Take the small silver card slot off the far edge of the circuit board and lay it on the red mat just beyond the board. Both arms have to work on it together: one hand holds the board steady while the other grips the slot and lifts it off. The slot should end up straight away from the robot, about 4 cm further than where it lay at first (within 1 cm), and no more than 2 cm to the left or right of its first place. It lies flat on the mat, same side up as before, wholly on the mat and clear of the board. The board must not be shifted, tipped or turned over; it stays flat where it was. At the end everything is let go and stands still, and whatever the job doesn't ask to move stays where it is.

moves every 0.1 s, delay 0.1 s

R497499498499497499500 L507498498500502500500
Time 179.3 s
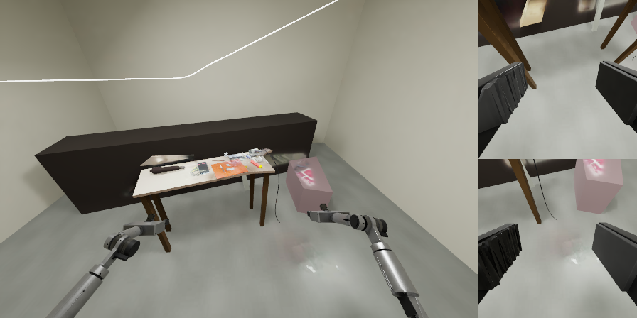C530 R604672393501571570600500499072e606626269 L394675387503566575600498498072e388628258 E500532

R494497496498495498500 L513496495501503499500
R489494493497491496500 L524493491502506498495
R484492490496487494500 L533492487502508498495e487497488
R482490489495485494500 L538490485502509498500e484496488
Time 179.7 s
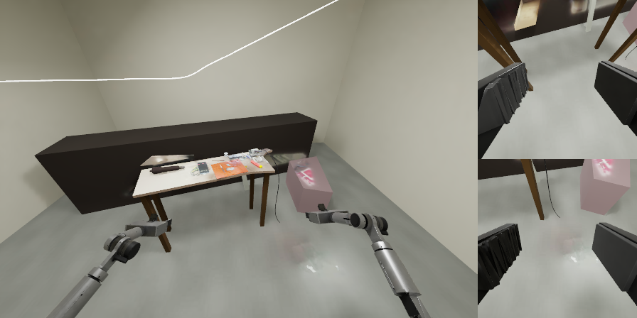C530 R599670391496574567599496510072e608626269 L402673385509565576600497491069e387628256 E500532

R481489488495484494500 L539490484502510499500
R481488489496484493494 L540489484502511498495
R481489489495484493494 L541489484502511498495
R481489489495484493500 L540489484503510498495
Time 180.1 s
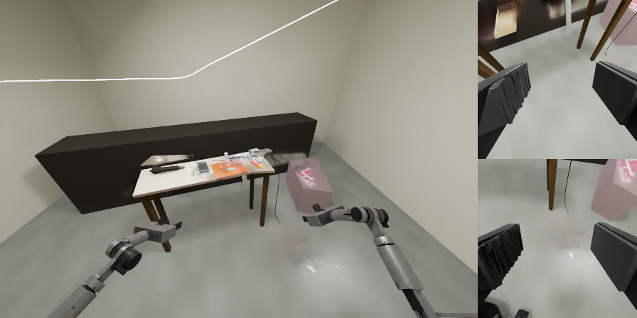C530 R591667385489580559594489533068e612625272 L419669378522562575597496475065e383627253 E500532

R481488489496485493500 L540488485503510498500e488496497
R481489488495484493500 L541489485502510498500e485496502
R480488489495484494500 L539489485502510498500
R481488490496484494494 L541488484502510498495
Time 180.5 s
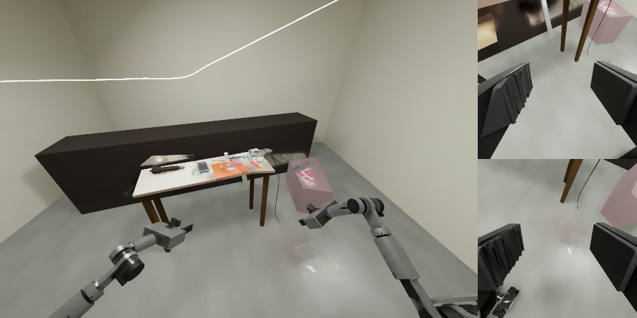C530 R583663379484585549581483556068e614624278 L436664372535559573592496460061e380626252 E500532

R481488489496484493494 L541488485502510498495
R481488489495484493500 L541487485503511498495e494498507
R480488489495484493500 L540487485503511498500e493498509
R480488489495484493500 L540488486502510498500
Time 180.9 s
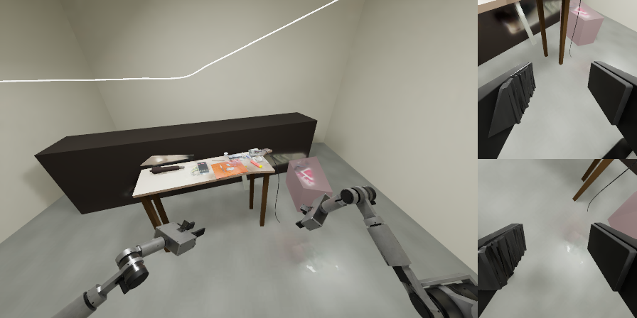C530 R574659374482590539564481575063e613621286 L454660365547556568584496446055e380625253 E500532

R480488489496484494500 L541487486502510498500
R480488490496484494495 L541486486503510497495
R480488489495484493495 L541486485503510497495
R480487489495484493500 L541487485502510498500e502499518
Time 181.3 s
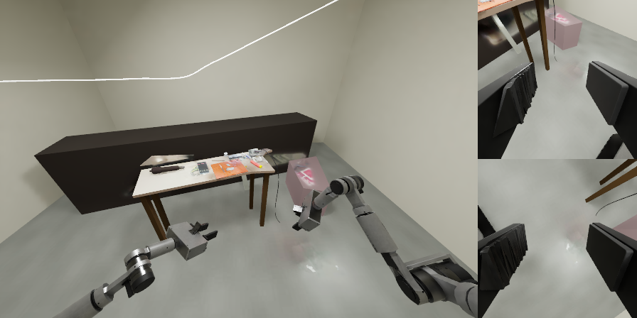C530 R566655368483595527542482589060e610617294 L471655359558552562575496433051e380625258 E500532

R480487489495484494500 L541487486502511498500e502499521
R480488489495484494500 L541486486503511498500
R480488489496484493500 L541486486502510498500
R480487489496484493500 L541486486502510498500
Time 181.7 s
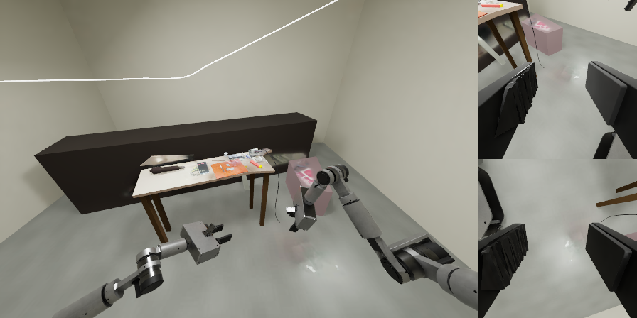C530 R558650363488598516518486597059e605612303 L488650353569549554563497422051e383625265 E500532

R480487489495484494500 L541485486503510497500
R480488489495484494500 L542486485502510497500
R480488488495484494500 L542486485502511498500e512495528
R482489490496486494500 L536486488502510498500e510494527
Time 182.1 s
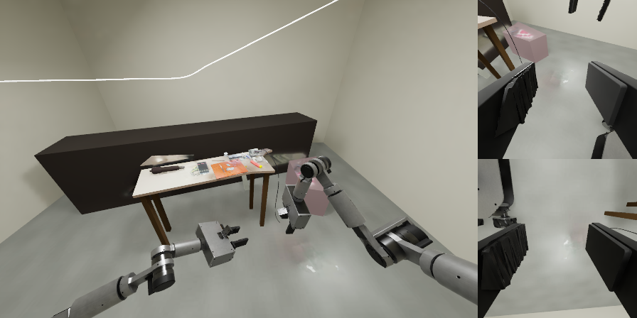C530 R551647358494600508496492600059e598608309 L503646347576546546552499415051e387625272 E500532

R484490492497488495500 L530488490502508498500
R489492494498492497500e481494503 L523491493501505498500
R493494496498495498500e484497500 L516493495501503499500
R496497498499497499500 L508494497
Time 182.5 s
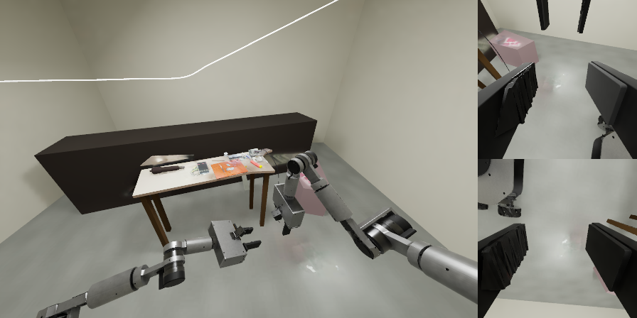C530 R544643354500600502477498597059e590603312 L516643342582544537541501409050e392623281 E500532

R498498500 L503496498e499498505
L501497500e497498504
L501498500
L501497500
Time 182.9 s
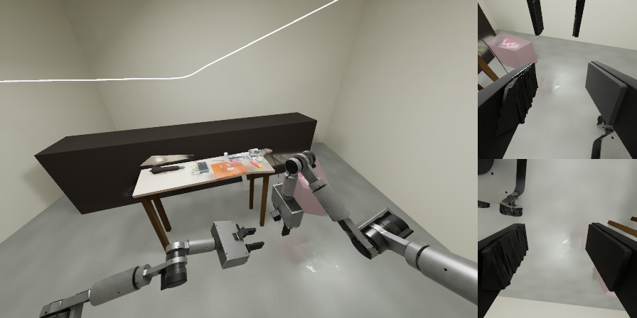C530 R543643353501600501475499597059e588603312 L518642341583543536540501408050e392622283 E500532

L501497500
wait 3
B505502499
B509504499
B514505500
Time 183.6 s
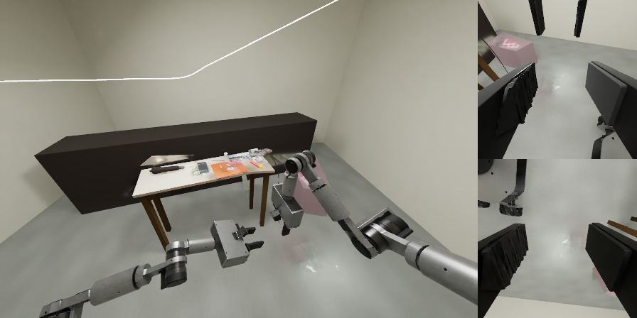C530 R543643353501600501475499597059e588603313 L518642342583543536540501408050e392622283 E500532

B517507500
B518507500
B518507500
B518507500
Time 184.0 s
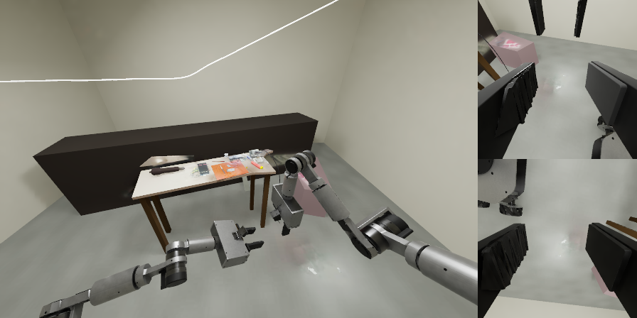C530 R543642353501600501475499597059e588603312 L518642342583543536540501408050e392622283 E500532

B518508500
B518508500
B518508500
B518507500
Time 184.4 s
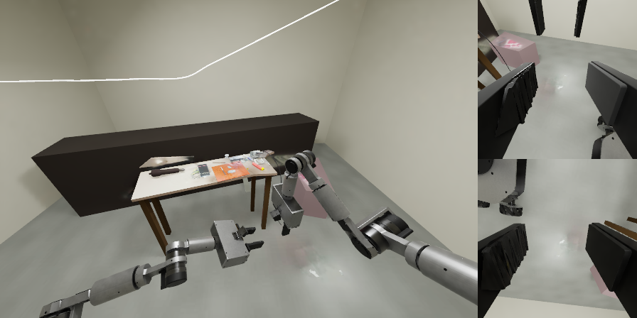C530 R543642353501600501475499597059e588603312 L518642342583543536540501408050e392622283 E500532

B518507500
B518507500
B518508500
B518508500
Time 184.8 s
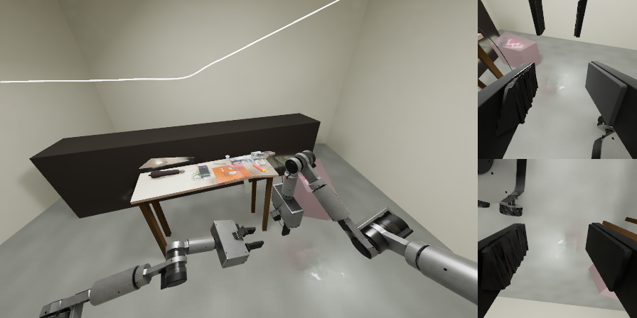C530 R543642353501600501475499597059e588603312 L518642342583543536540501408050e392622283 E500532

B518508500
B518507500
B518507500
B518507500
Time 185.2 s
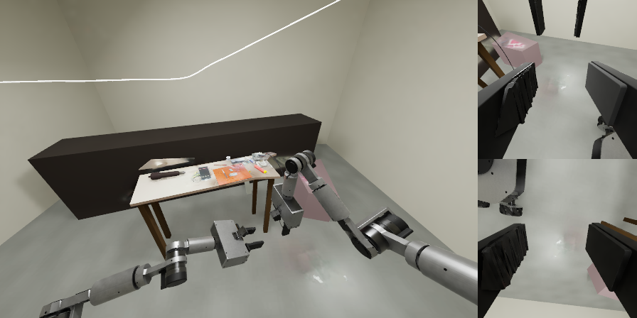C530 R543642353501600501475499597059e588603312 L518642342583543536540501408050e392622283 E500532

B518507500
B518508500
B518508500
B518508500
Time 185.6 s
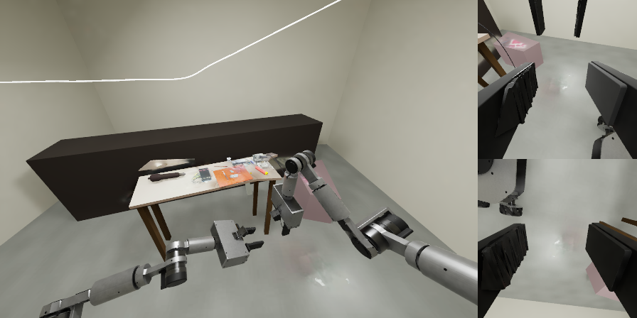C530 R543642353501600501475499597059e588603312 L518642342583543536540501408050e392622283 E500532

B518507500
B518507500
B518507500
B518507500
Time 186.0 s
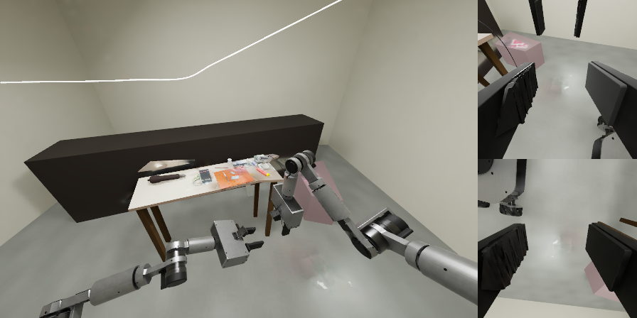C530 R543642353501600501475499597059e588603312 L518642342583543536540501408050e392622283 E500532

B518508500
B518508500
B518508500
B518507500
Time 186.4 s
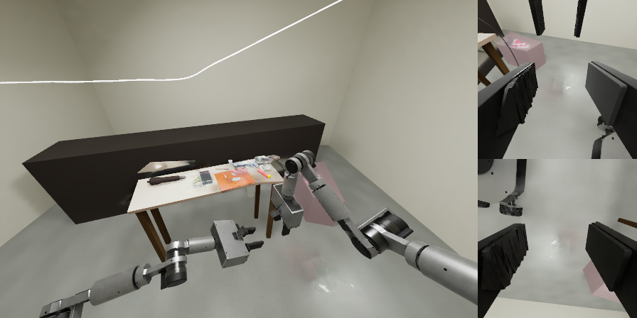C530 R543642353501600501475499597059e588603312 L518642342583543536540501408050e392622283 E500532

B518507500
B518507500
B518507500
B518508500
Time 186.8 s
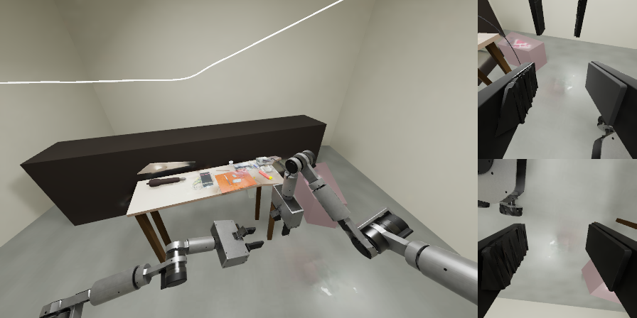C530 R543642353501600501475499597059e588603312 L518642342583543536540501408050e392622283 E500532

B518508500
B518508500
B518507500
B518507500
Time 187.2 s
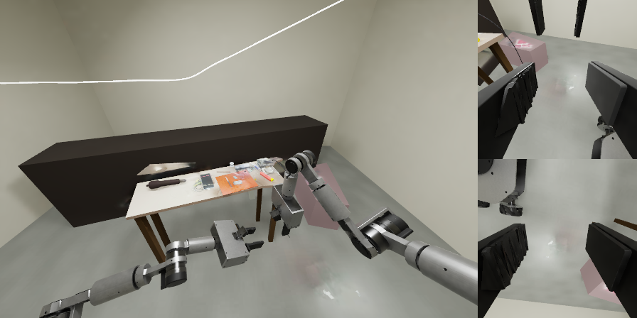C530 R543642353501600501475499597059e588603312 L518642342583543536540501408050e392622283 E500532

B518507500
B518507500
B518508500
B518508500
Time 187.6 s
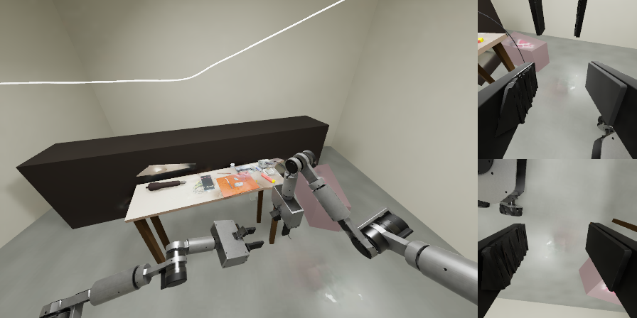C530 R543642353501600501475499597059e588603312 L518642342583543536540501408050e392622283 E500532

B518508500
B518507500
B518507500
B518507500
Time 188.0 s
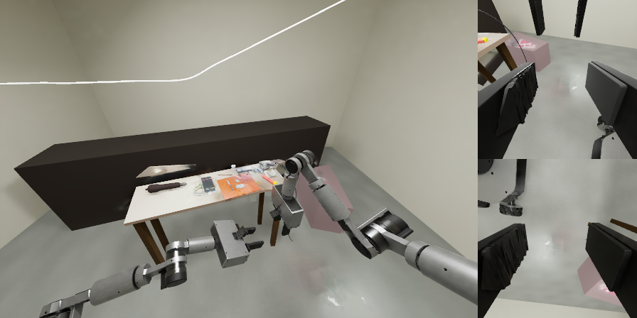C530 R543642353501600501475499597059e588603312 L518642342583543536540501408050e392622283 E500532

B518507500
B518508500
B518508500
B518508500
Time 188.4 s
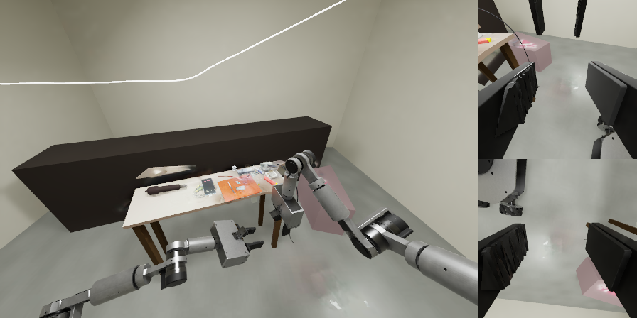C530 R543642353501600501475499597059e588603312 L518642342583543536540501408050e392622283 E500532

B518507500
B518507500
B518507500
B518507500
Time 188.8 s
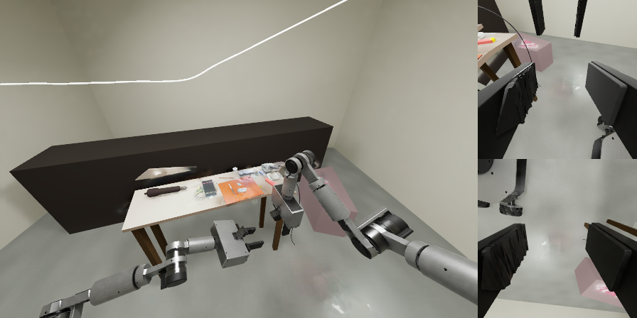C530 R543642353501600501475499597059e588603312 L518642342583543536540501408050e392622283 E500532

B518508500
B518508500
B518508500
B518507500
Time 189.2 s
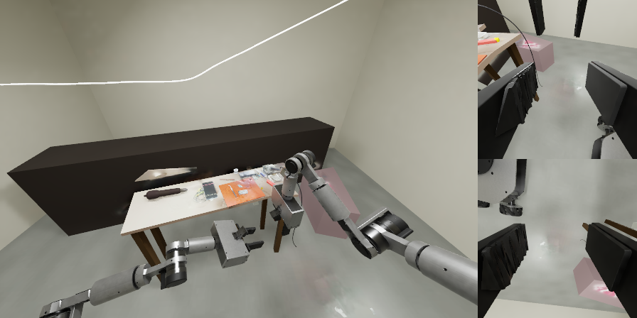C530 R543642353501600501475499597059e588603312 L518642342583543536540501408050e392622283 E500532

B518507500
B518507500
B518507500
B518508500
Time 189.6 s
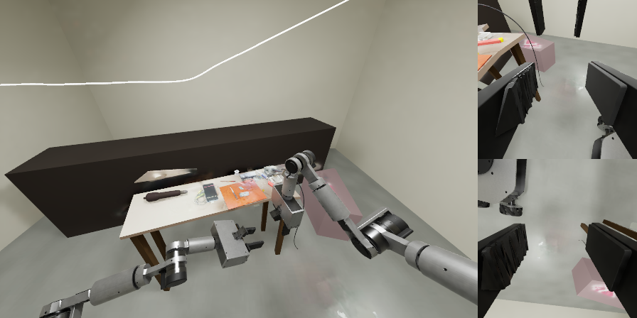C530 R543642353501600501475499597059e588603312 L518642342583543536540501408050e392622283 E500532

B518508500
B518508500
B518507500
B518507500
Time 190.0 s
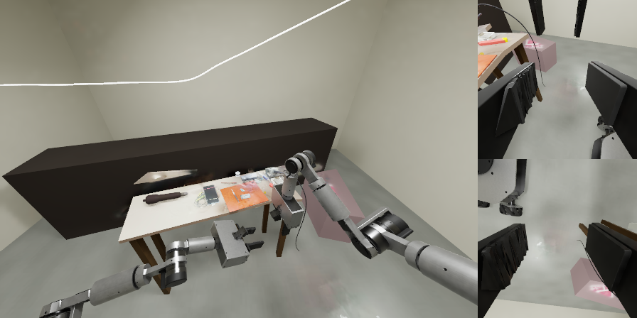C530 R543642353501600501475499597059e588603312 L518642342583543536540501408050e392622283 E500532

B518507500
B518507500
B518508500
B518508500
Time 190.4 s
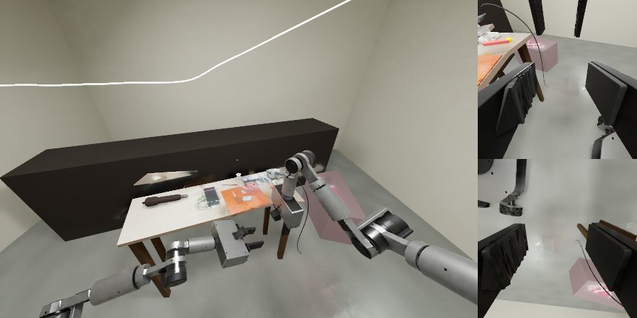C530 R543642353501600501475499597059e588603312 L518642342583543536540501408050e392622283 E500532

B518508500
B518507500
B518507500
B518507500
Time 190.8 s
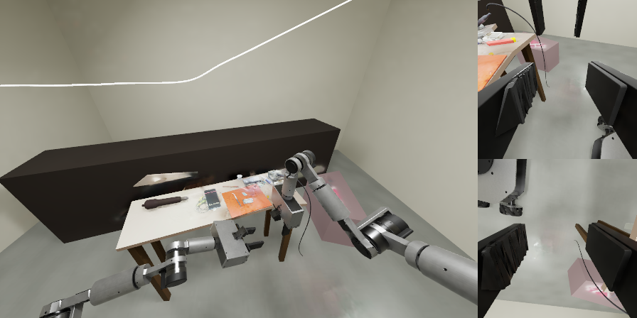C530 R543642353501600501475499597059e588603312 L518642342583543536540501408050e392622283 E500532

B518507500
B518508500
B518508500
B518508500
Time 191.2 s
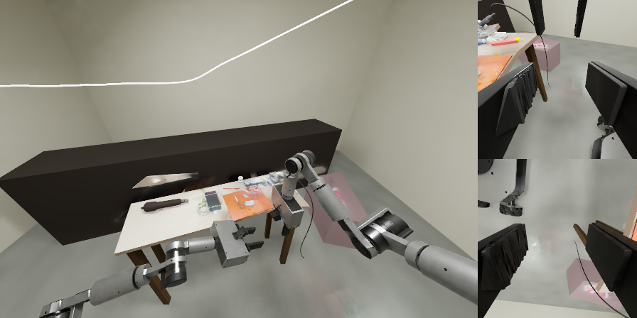C530 R543642353501600501475499597059e588603312 L518642342583543536540501408050e392622283 E500532

B518507500
B518507500
B518507500
B518507500
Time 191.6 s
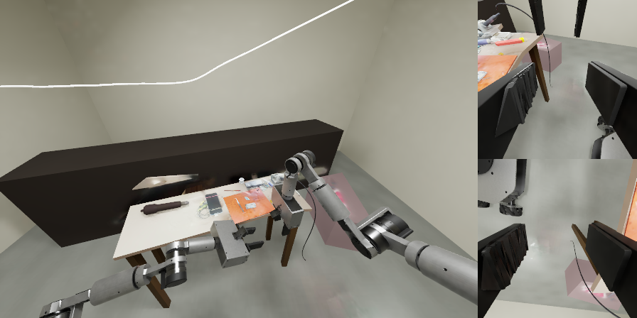C530 R543642353501600501475499597059e588603312 L518642342583543536540501408050e392622283 E500532

B518508500
B518508500
B518508500
B518507500
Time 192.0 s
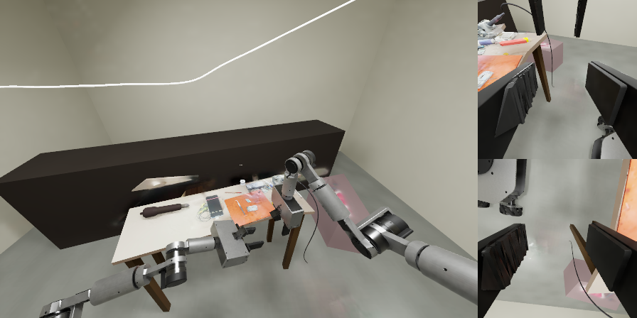C530 R543642353501600501475499597059e588603312 L518642342583543536540501408050e392622283 E500532

B518507500
B518507500
B518507500
B518508500
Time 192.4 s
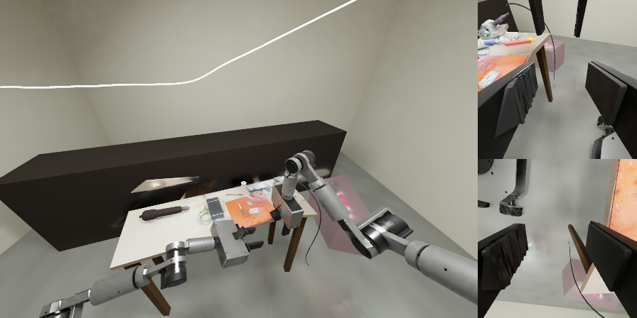C530 R543642353501600501475499597059e588603312 L518642342583543536540501408050e392622283 E500532

B518508500
B518508500
B518507500
B518507500
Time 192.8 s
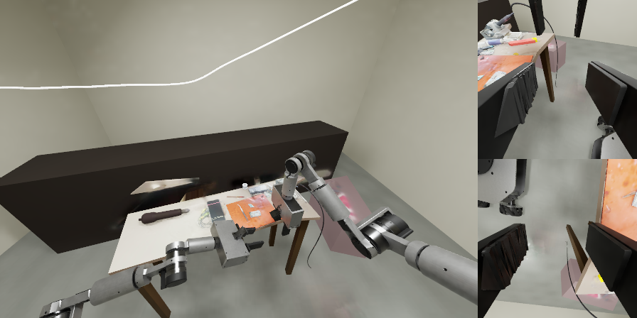C530 R543642353501600501475499597059e588603312 L518642342583543536540501408050e392622283 E500532

B518507500
B518507500
B518508500
B518508500
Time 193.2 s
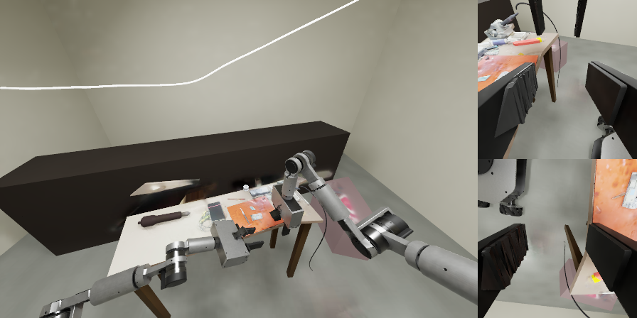C530 R543642353501600501475499597059e588603312 L518642342583543536540501408050e392622283 E500532

B518508500
B517507500
B517507500
B518507500
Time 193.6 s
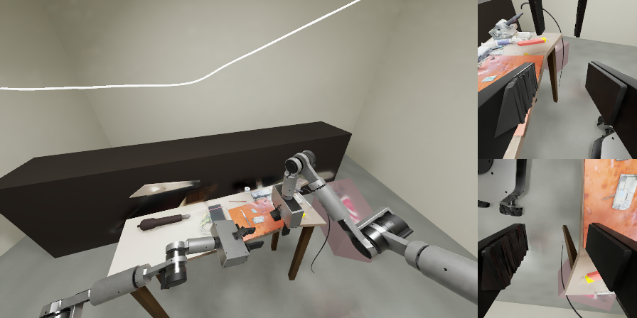C530 R543642353501600501475499597059e588603312 L518642342583543536540501408050e392622283 E500532

B518507500
B518508500
B518508500
B518508500
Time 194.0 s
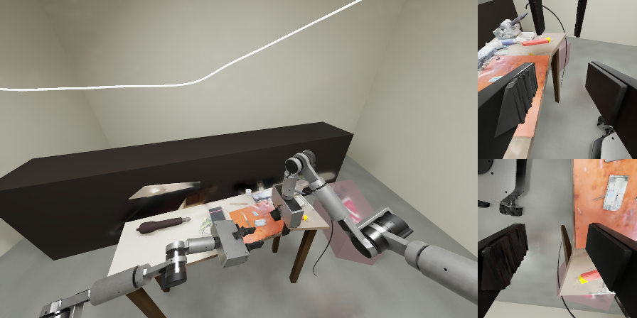C530 R543642353501600501475499597059e588603312 L518642342583543536540501408050e392622283 E500532

B518507500
B518507500
B518507500
B518507500
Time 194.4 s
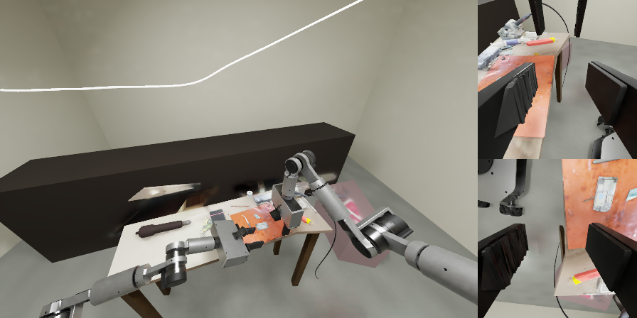C530 R543642353501600501475499597059e588603312 L518642342583543536540501408050e392622283 E500532

B518508500
B518508500
B518508500
B518507500
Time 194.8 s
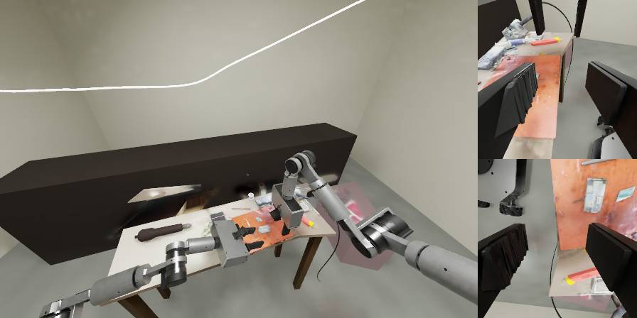C530 R543642353501600501475499597059e588603312 L518642342583543536540501408050e392622283 E500532

B518507500
B518507500
B518507500
B518508500
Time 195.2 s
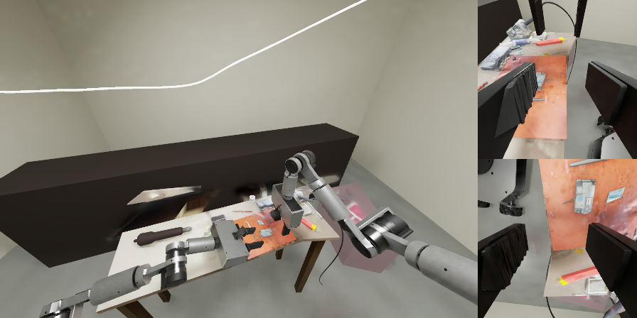C530 R543642353501600501475499597059e588603312 L518642342583543536540501408050e392622283 E500532

B518508500
B518508500
B518507500
B518507500
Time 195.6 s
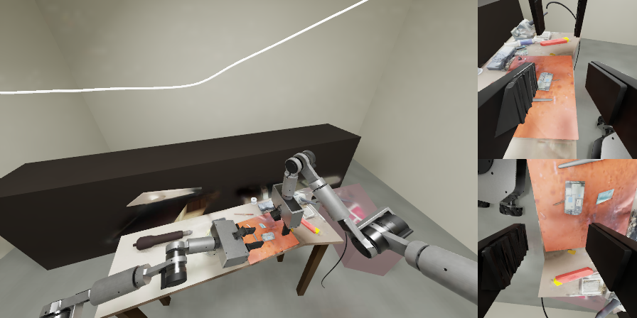C530 R543642353501600501475499597059e588603312 L518642342583543536540501408050e392622283 E500532

B518507500
B518507500
B513506500
B508504500
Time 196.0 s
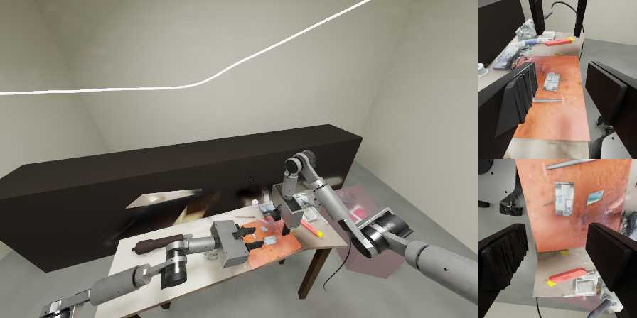C530 R543642353501600501475499597059e588603312 L518642342583543536540501408050e392622283 E500532

hold
hold
hold
hold
R497508501500500500463 L505506505500500500460
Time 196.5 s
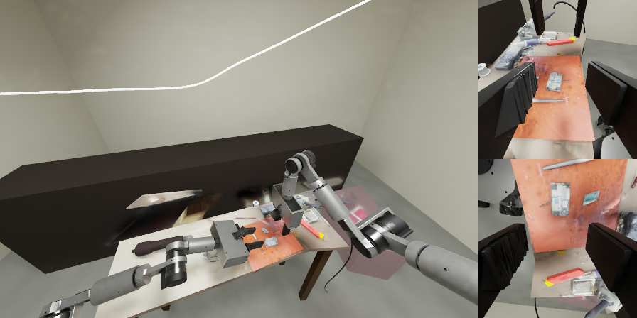C530 R543642353501600501475499597059e588603312 L518642342583543536540501408050e393622283 E500532

R494515503500500500463 L510511509500500500460
R492526504499501500487 L516520515500500500474
R490534505 L521527519500500499485
R492534503 L520528517
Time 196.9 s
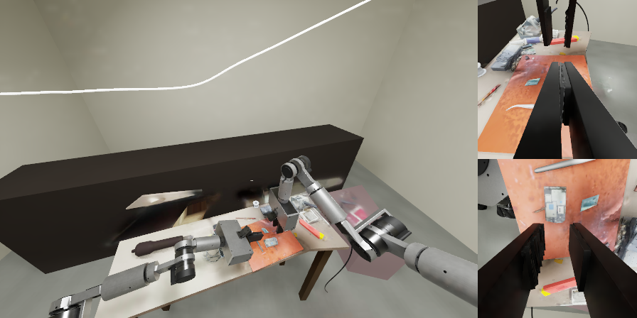C530 R540650355500600501476499597024e586604311 L523648347583542537540500408000e397622285 E500532

R494532501e491509488 L517527513e518495512
R497526500e492508489 L512524509e513495510
R498522498 L508521506
R500515500 L505515502
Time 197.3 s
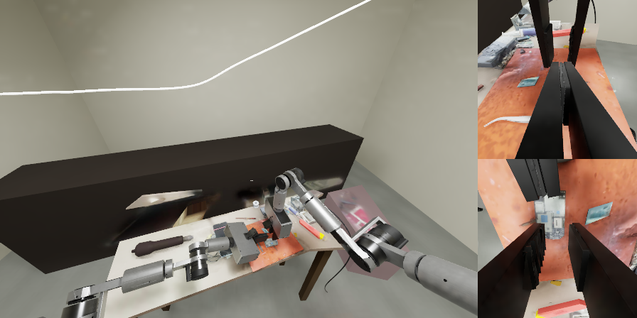C530 R538662356500600501476499597023e584607307 L529659352583542537540500408000e404620289 E500532

R500510499 L504510501
R500505500 L502505501
hold
hold
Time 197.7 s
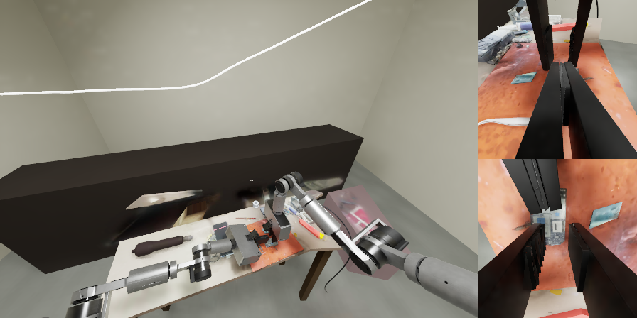C530 R538666356500600501476500597023e584608306 L530662353583542537540500408000e406620289 E500532

hold
L502503499
R500501500 L504506498
R500502499 L503507499
R500503499 L501508499
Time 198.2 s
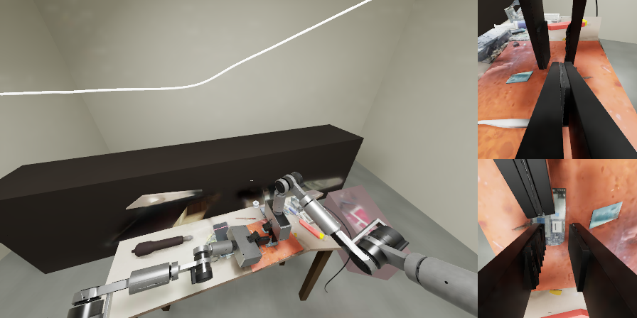C530 R538666356500600501476500597023e584608306 L531664352583542536540500408000e407620288 E500532

R499503500 L499507499
R499503500 L498506499
R499502499500500499500e494501496 L498506499
R499502499e493501496 L497506499
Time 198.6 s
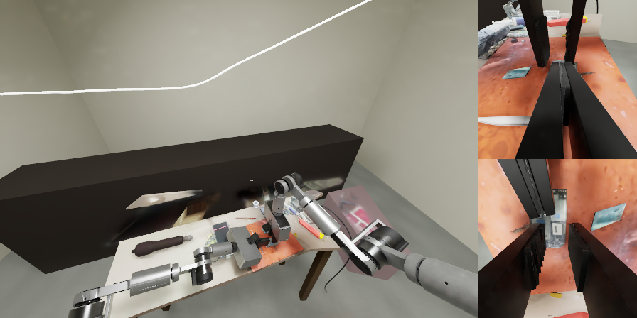C530 R538667356501600501476499597023e584609305 L531666352583542536540500408000e408620288 E500532

R498502499 L498505499e497499503
L498505499
L499503499
hold
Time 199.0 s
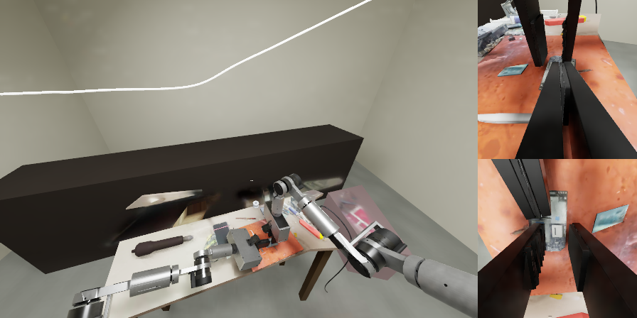C530 R537668356502600501476500597023e582609304 L531667351584541536540500408000e407620288 E500532

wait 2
R501502500
R501503500
R501503499
R500502499
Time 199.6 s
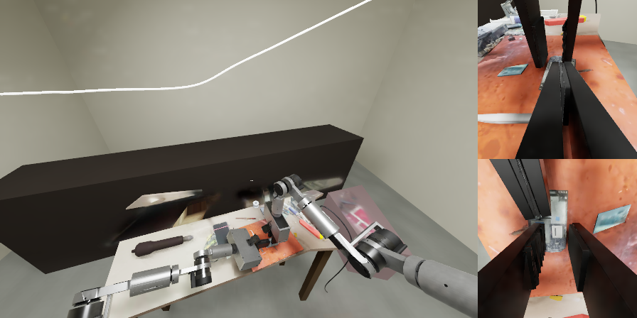C530 R538669356501600501476500597023e582609304 L531667351584541536540500408000e407620288 E500532

R500502500
hold
R500502500
hold
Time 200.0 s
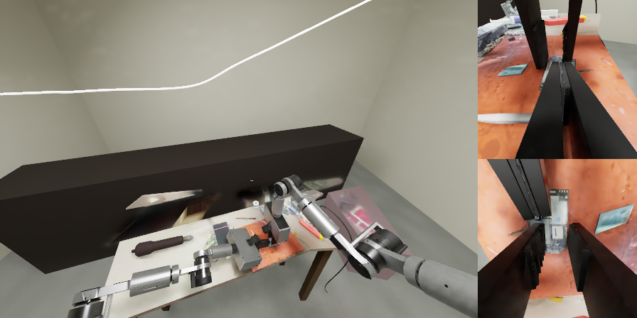C530 R538669356501600501476500597023e583609304 L531667351584541536540500408000e407620288 E500532

R500501500
R500501500
R500502500
Re498503495
R500501499e497503495
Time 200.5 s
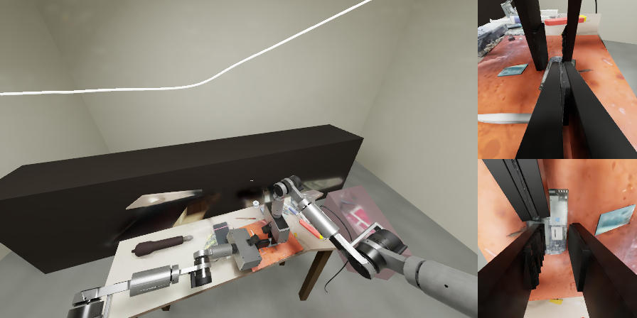C530 R538670356501600501476500597023e582609304 L531667351584541536540500408000e407620288 E500532

R500502499
R500500500
R500500500
hold
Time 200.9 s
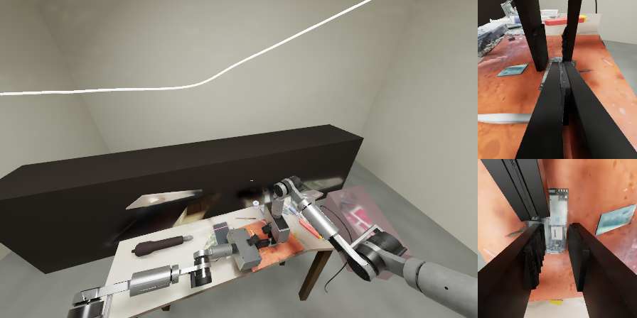C530 R538670356501600501476499597023e582610303 L531667351584541536540500408000e407620288 E500532

hold
R500501500500500500495
R500501500500500500495
R500500500500500500495
R500500500500500500495
R500501500500500500495
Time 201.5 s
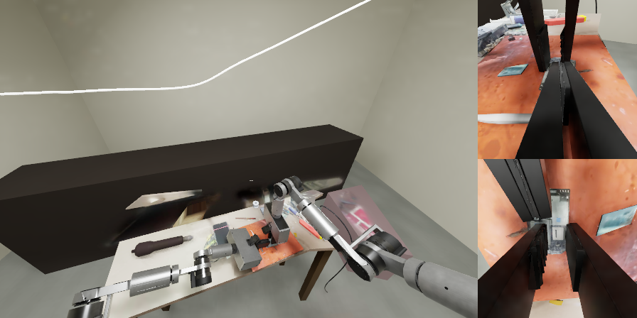C530 R537670356501600501476500597017e581610303 L531667351584541536540500408000e407620288 E500532

R500501500500500500495
R500500500500500500495
R501500501500500500495
R500500501500500500495
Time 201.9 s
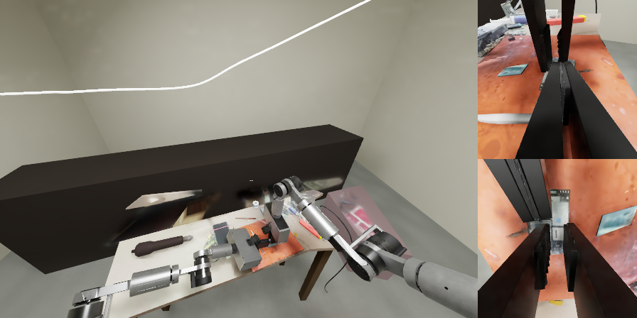C530 R537670356501600501475500597012e581610303 L531667351584541536540500408000e407620288 E500532

hold
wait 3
R500498500
R500496500
R500492500
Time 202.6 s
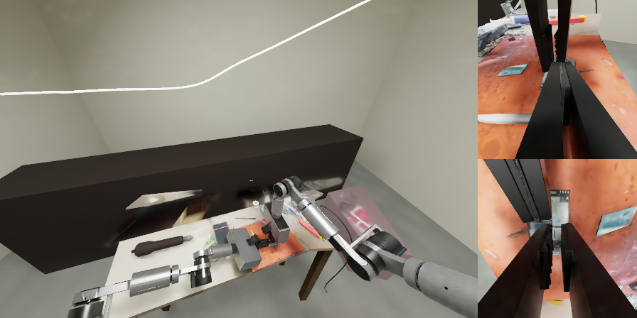C530 R537670356501600500475500597008e581610303 L531667351584541536540500408000e407620288 E500532

R500489500
R500493501
hold
hold
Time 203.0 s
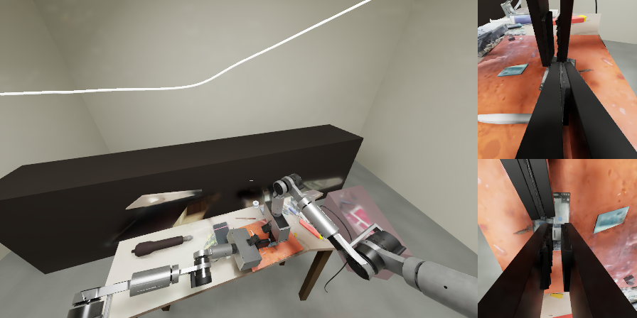C530 R537667355501600500475500597008e581609303 L531667351584541536540500408000e407620288 E500532

hold
R501500506
R503500511
R504500516
R505501520
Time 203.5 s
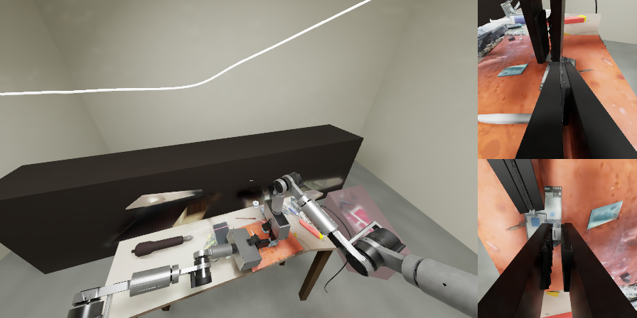C530 R538667358502600500476500597008e581608305 L531667351584541536540500408000e407620288 E500532

R504505519
R503509515
R502507507
R501505501
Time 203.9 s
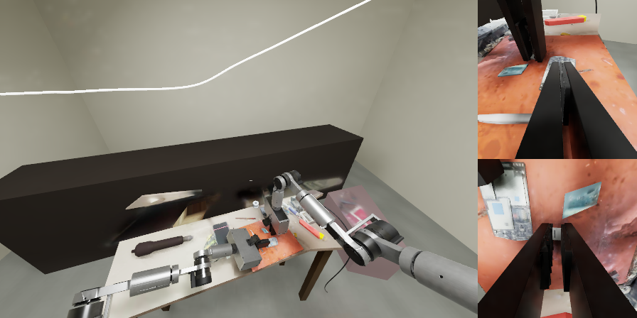C530 R540670365502600500476500597008e581604309 L531667351584541536540500408000e407620288 E500532

R500504500
R500503500
Re495502496
Re496502496
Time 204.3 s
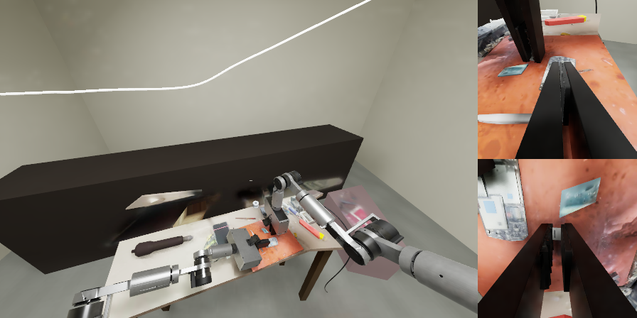C530 R540671366502600501476500597008e581604309 L531667351584541536540500408000e407620288 E500532

hold
hold
hold
hold
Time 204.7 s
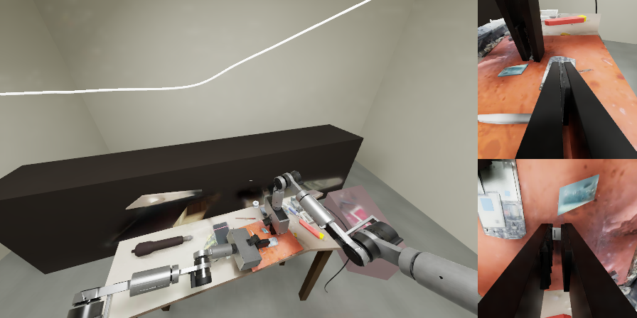C530 R540671366502600501476500597008e580604308 L531667351584541536540500408000e407620288 E500532

hold
R500500500500500500507
R500501500500500500507
R500501500
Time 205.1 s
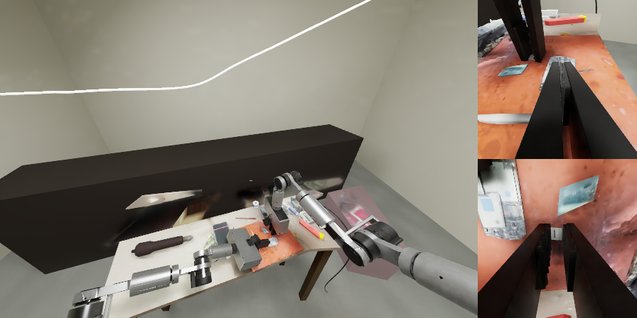C530 R540671366502600501476500597013e580604308 L531667351584541536540500408000e407620288 E500532

hold
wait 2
R500496499 L501496500
R500492500 L502492501
R500484500 L494484499
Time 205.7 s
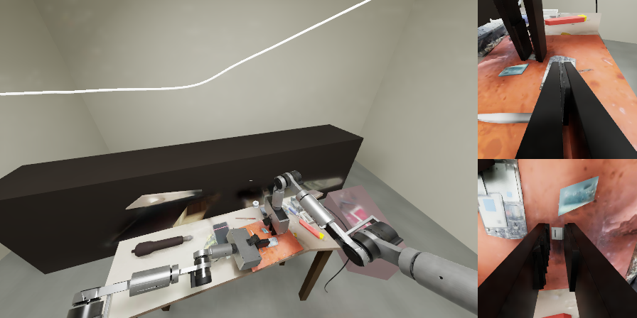C530 R540670366502600501476500597014e580604308 L531667351583542536540500408000e407620288 E500532

R500477500 L486476496
R501470497501500500529 L480470494499500500529
R502466493501500500529 L477466494499500500529
R502470493500500500521 L479469495500500500540
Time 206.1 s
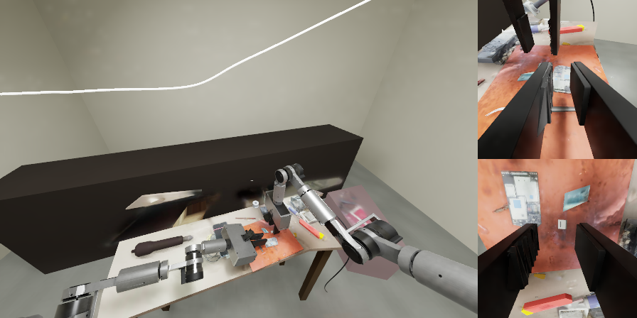C530 R540660364502600501475500597040e580603309 L525656350583542536540500408023e398620290 E500532

R502475494500500500514 L483475496501500500529
R501487497 L491486497500500499507
R500497500e496501497 L497496499
Re496501497
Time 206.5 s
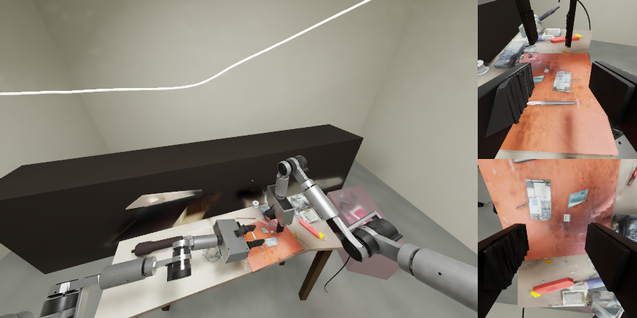C530 R541651362502600501475500597057e580602310 L519648348583542536540500408058e391618291 E500532

hold
hold
hold
hold
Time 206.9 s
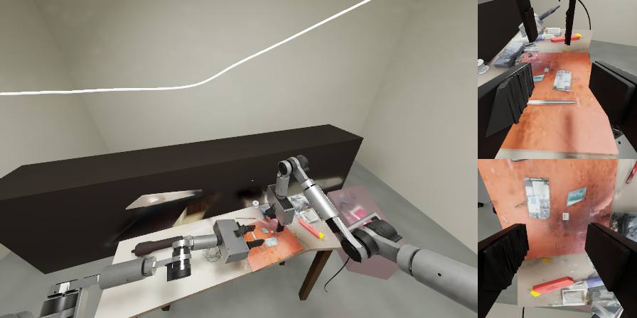C530 R541651362502600501476500597057e579602310 L519648348583542536540500408058e391618291 E500532

hold
hold
hold
hold
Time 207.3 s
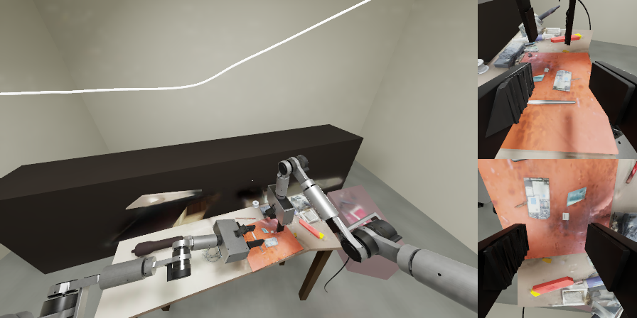C530 R541651362502600501476500597057e579602310 L519648348583542536540500408058e391618291 E500532

hold
hold
hold
hold
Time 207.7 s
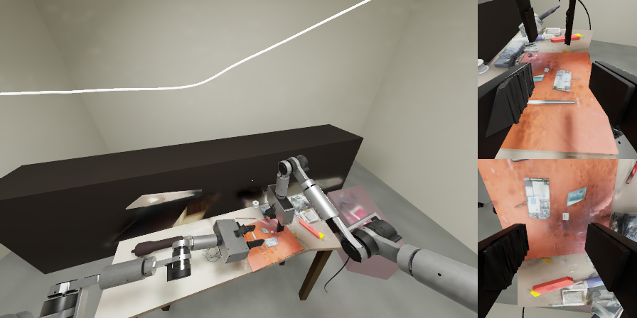C530 R541651362502600501476500597057e579602310 L519648348583542536540500408058e391618291 E500532

hold
hold
hold
hold
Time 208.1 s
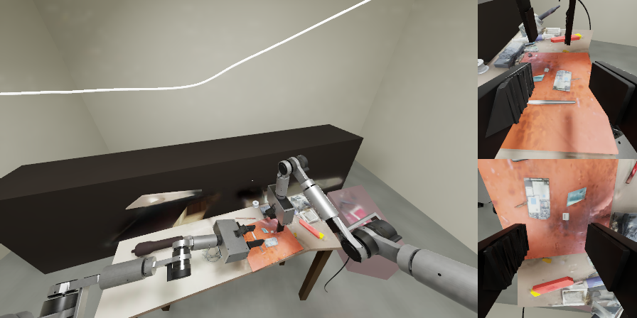C530 R541651362502600501476500597057e579602310 L519648348583542536540500408058e391618291 E500532

done
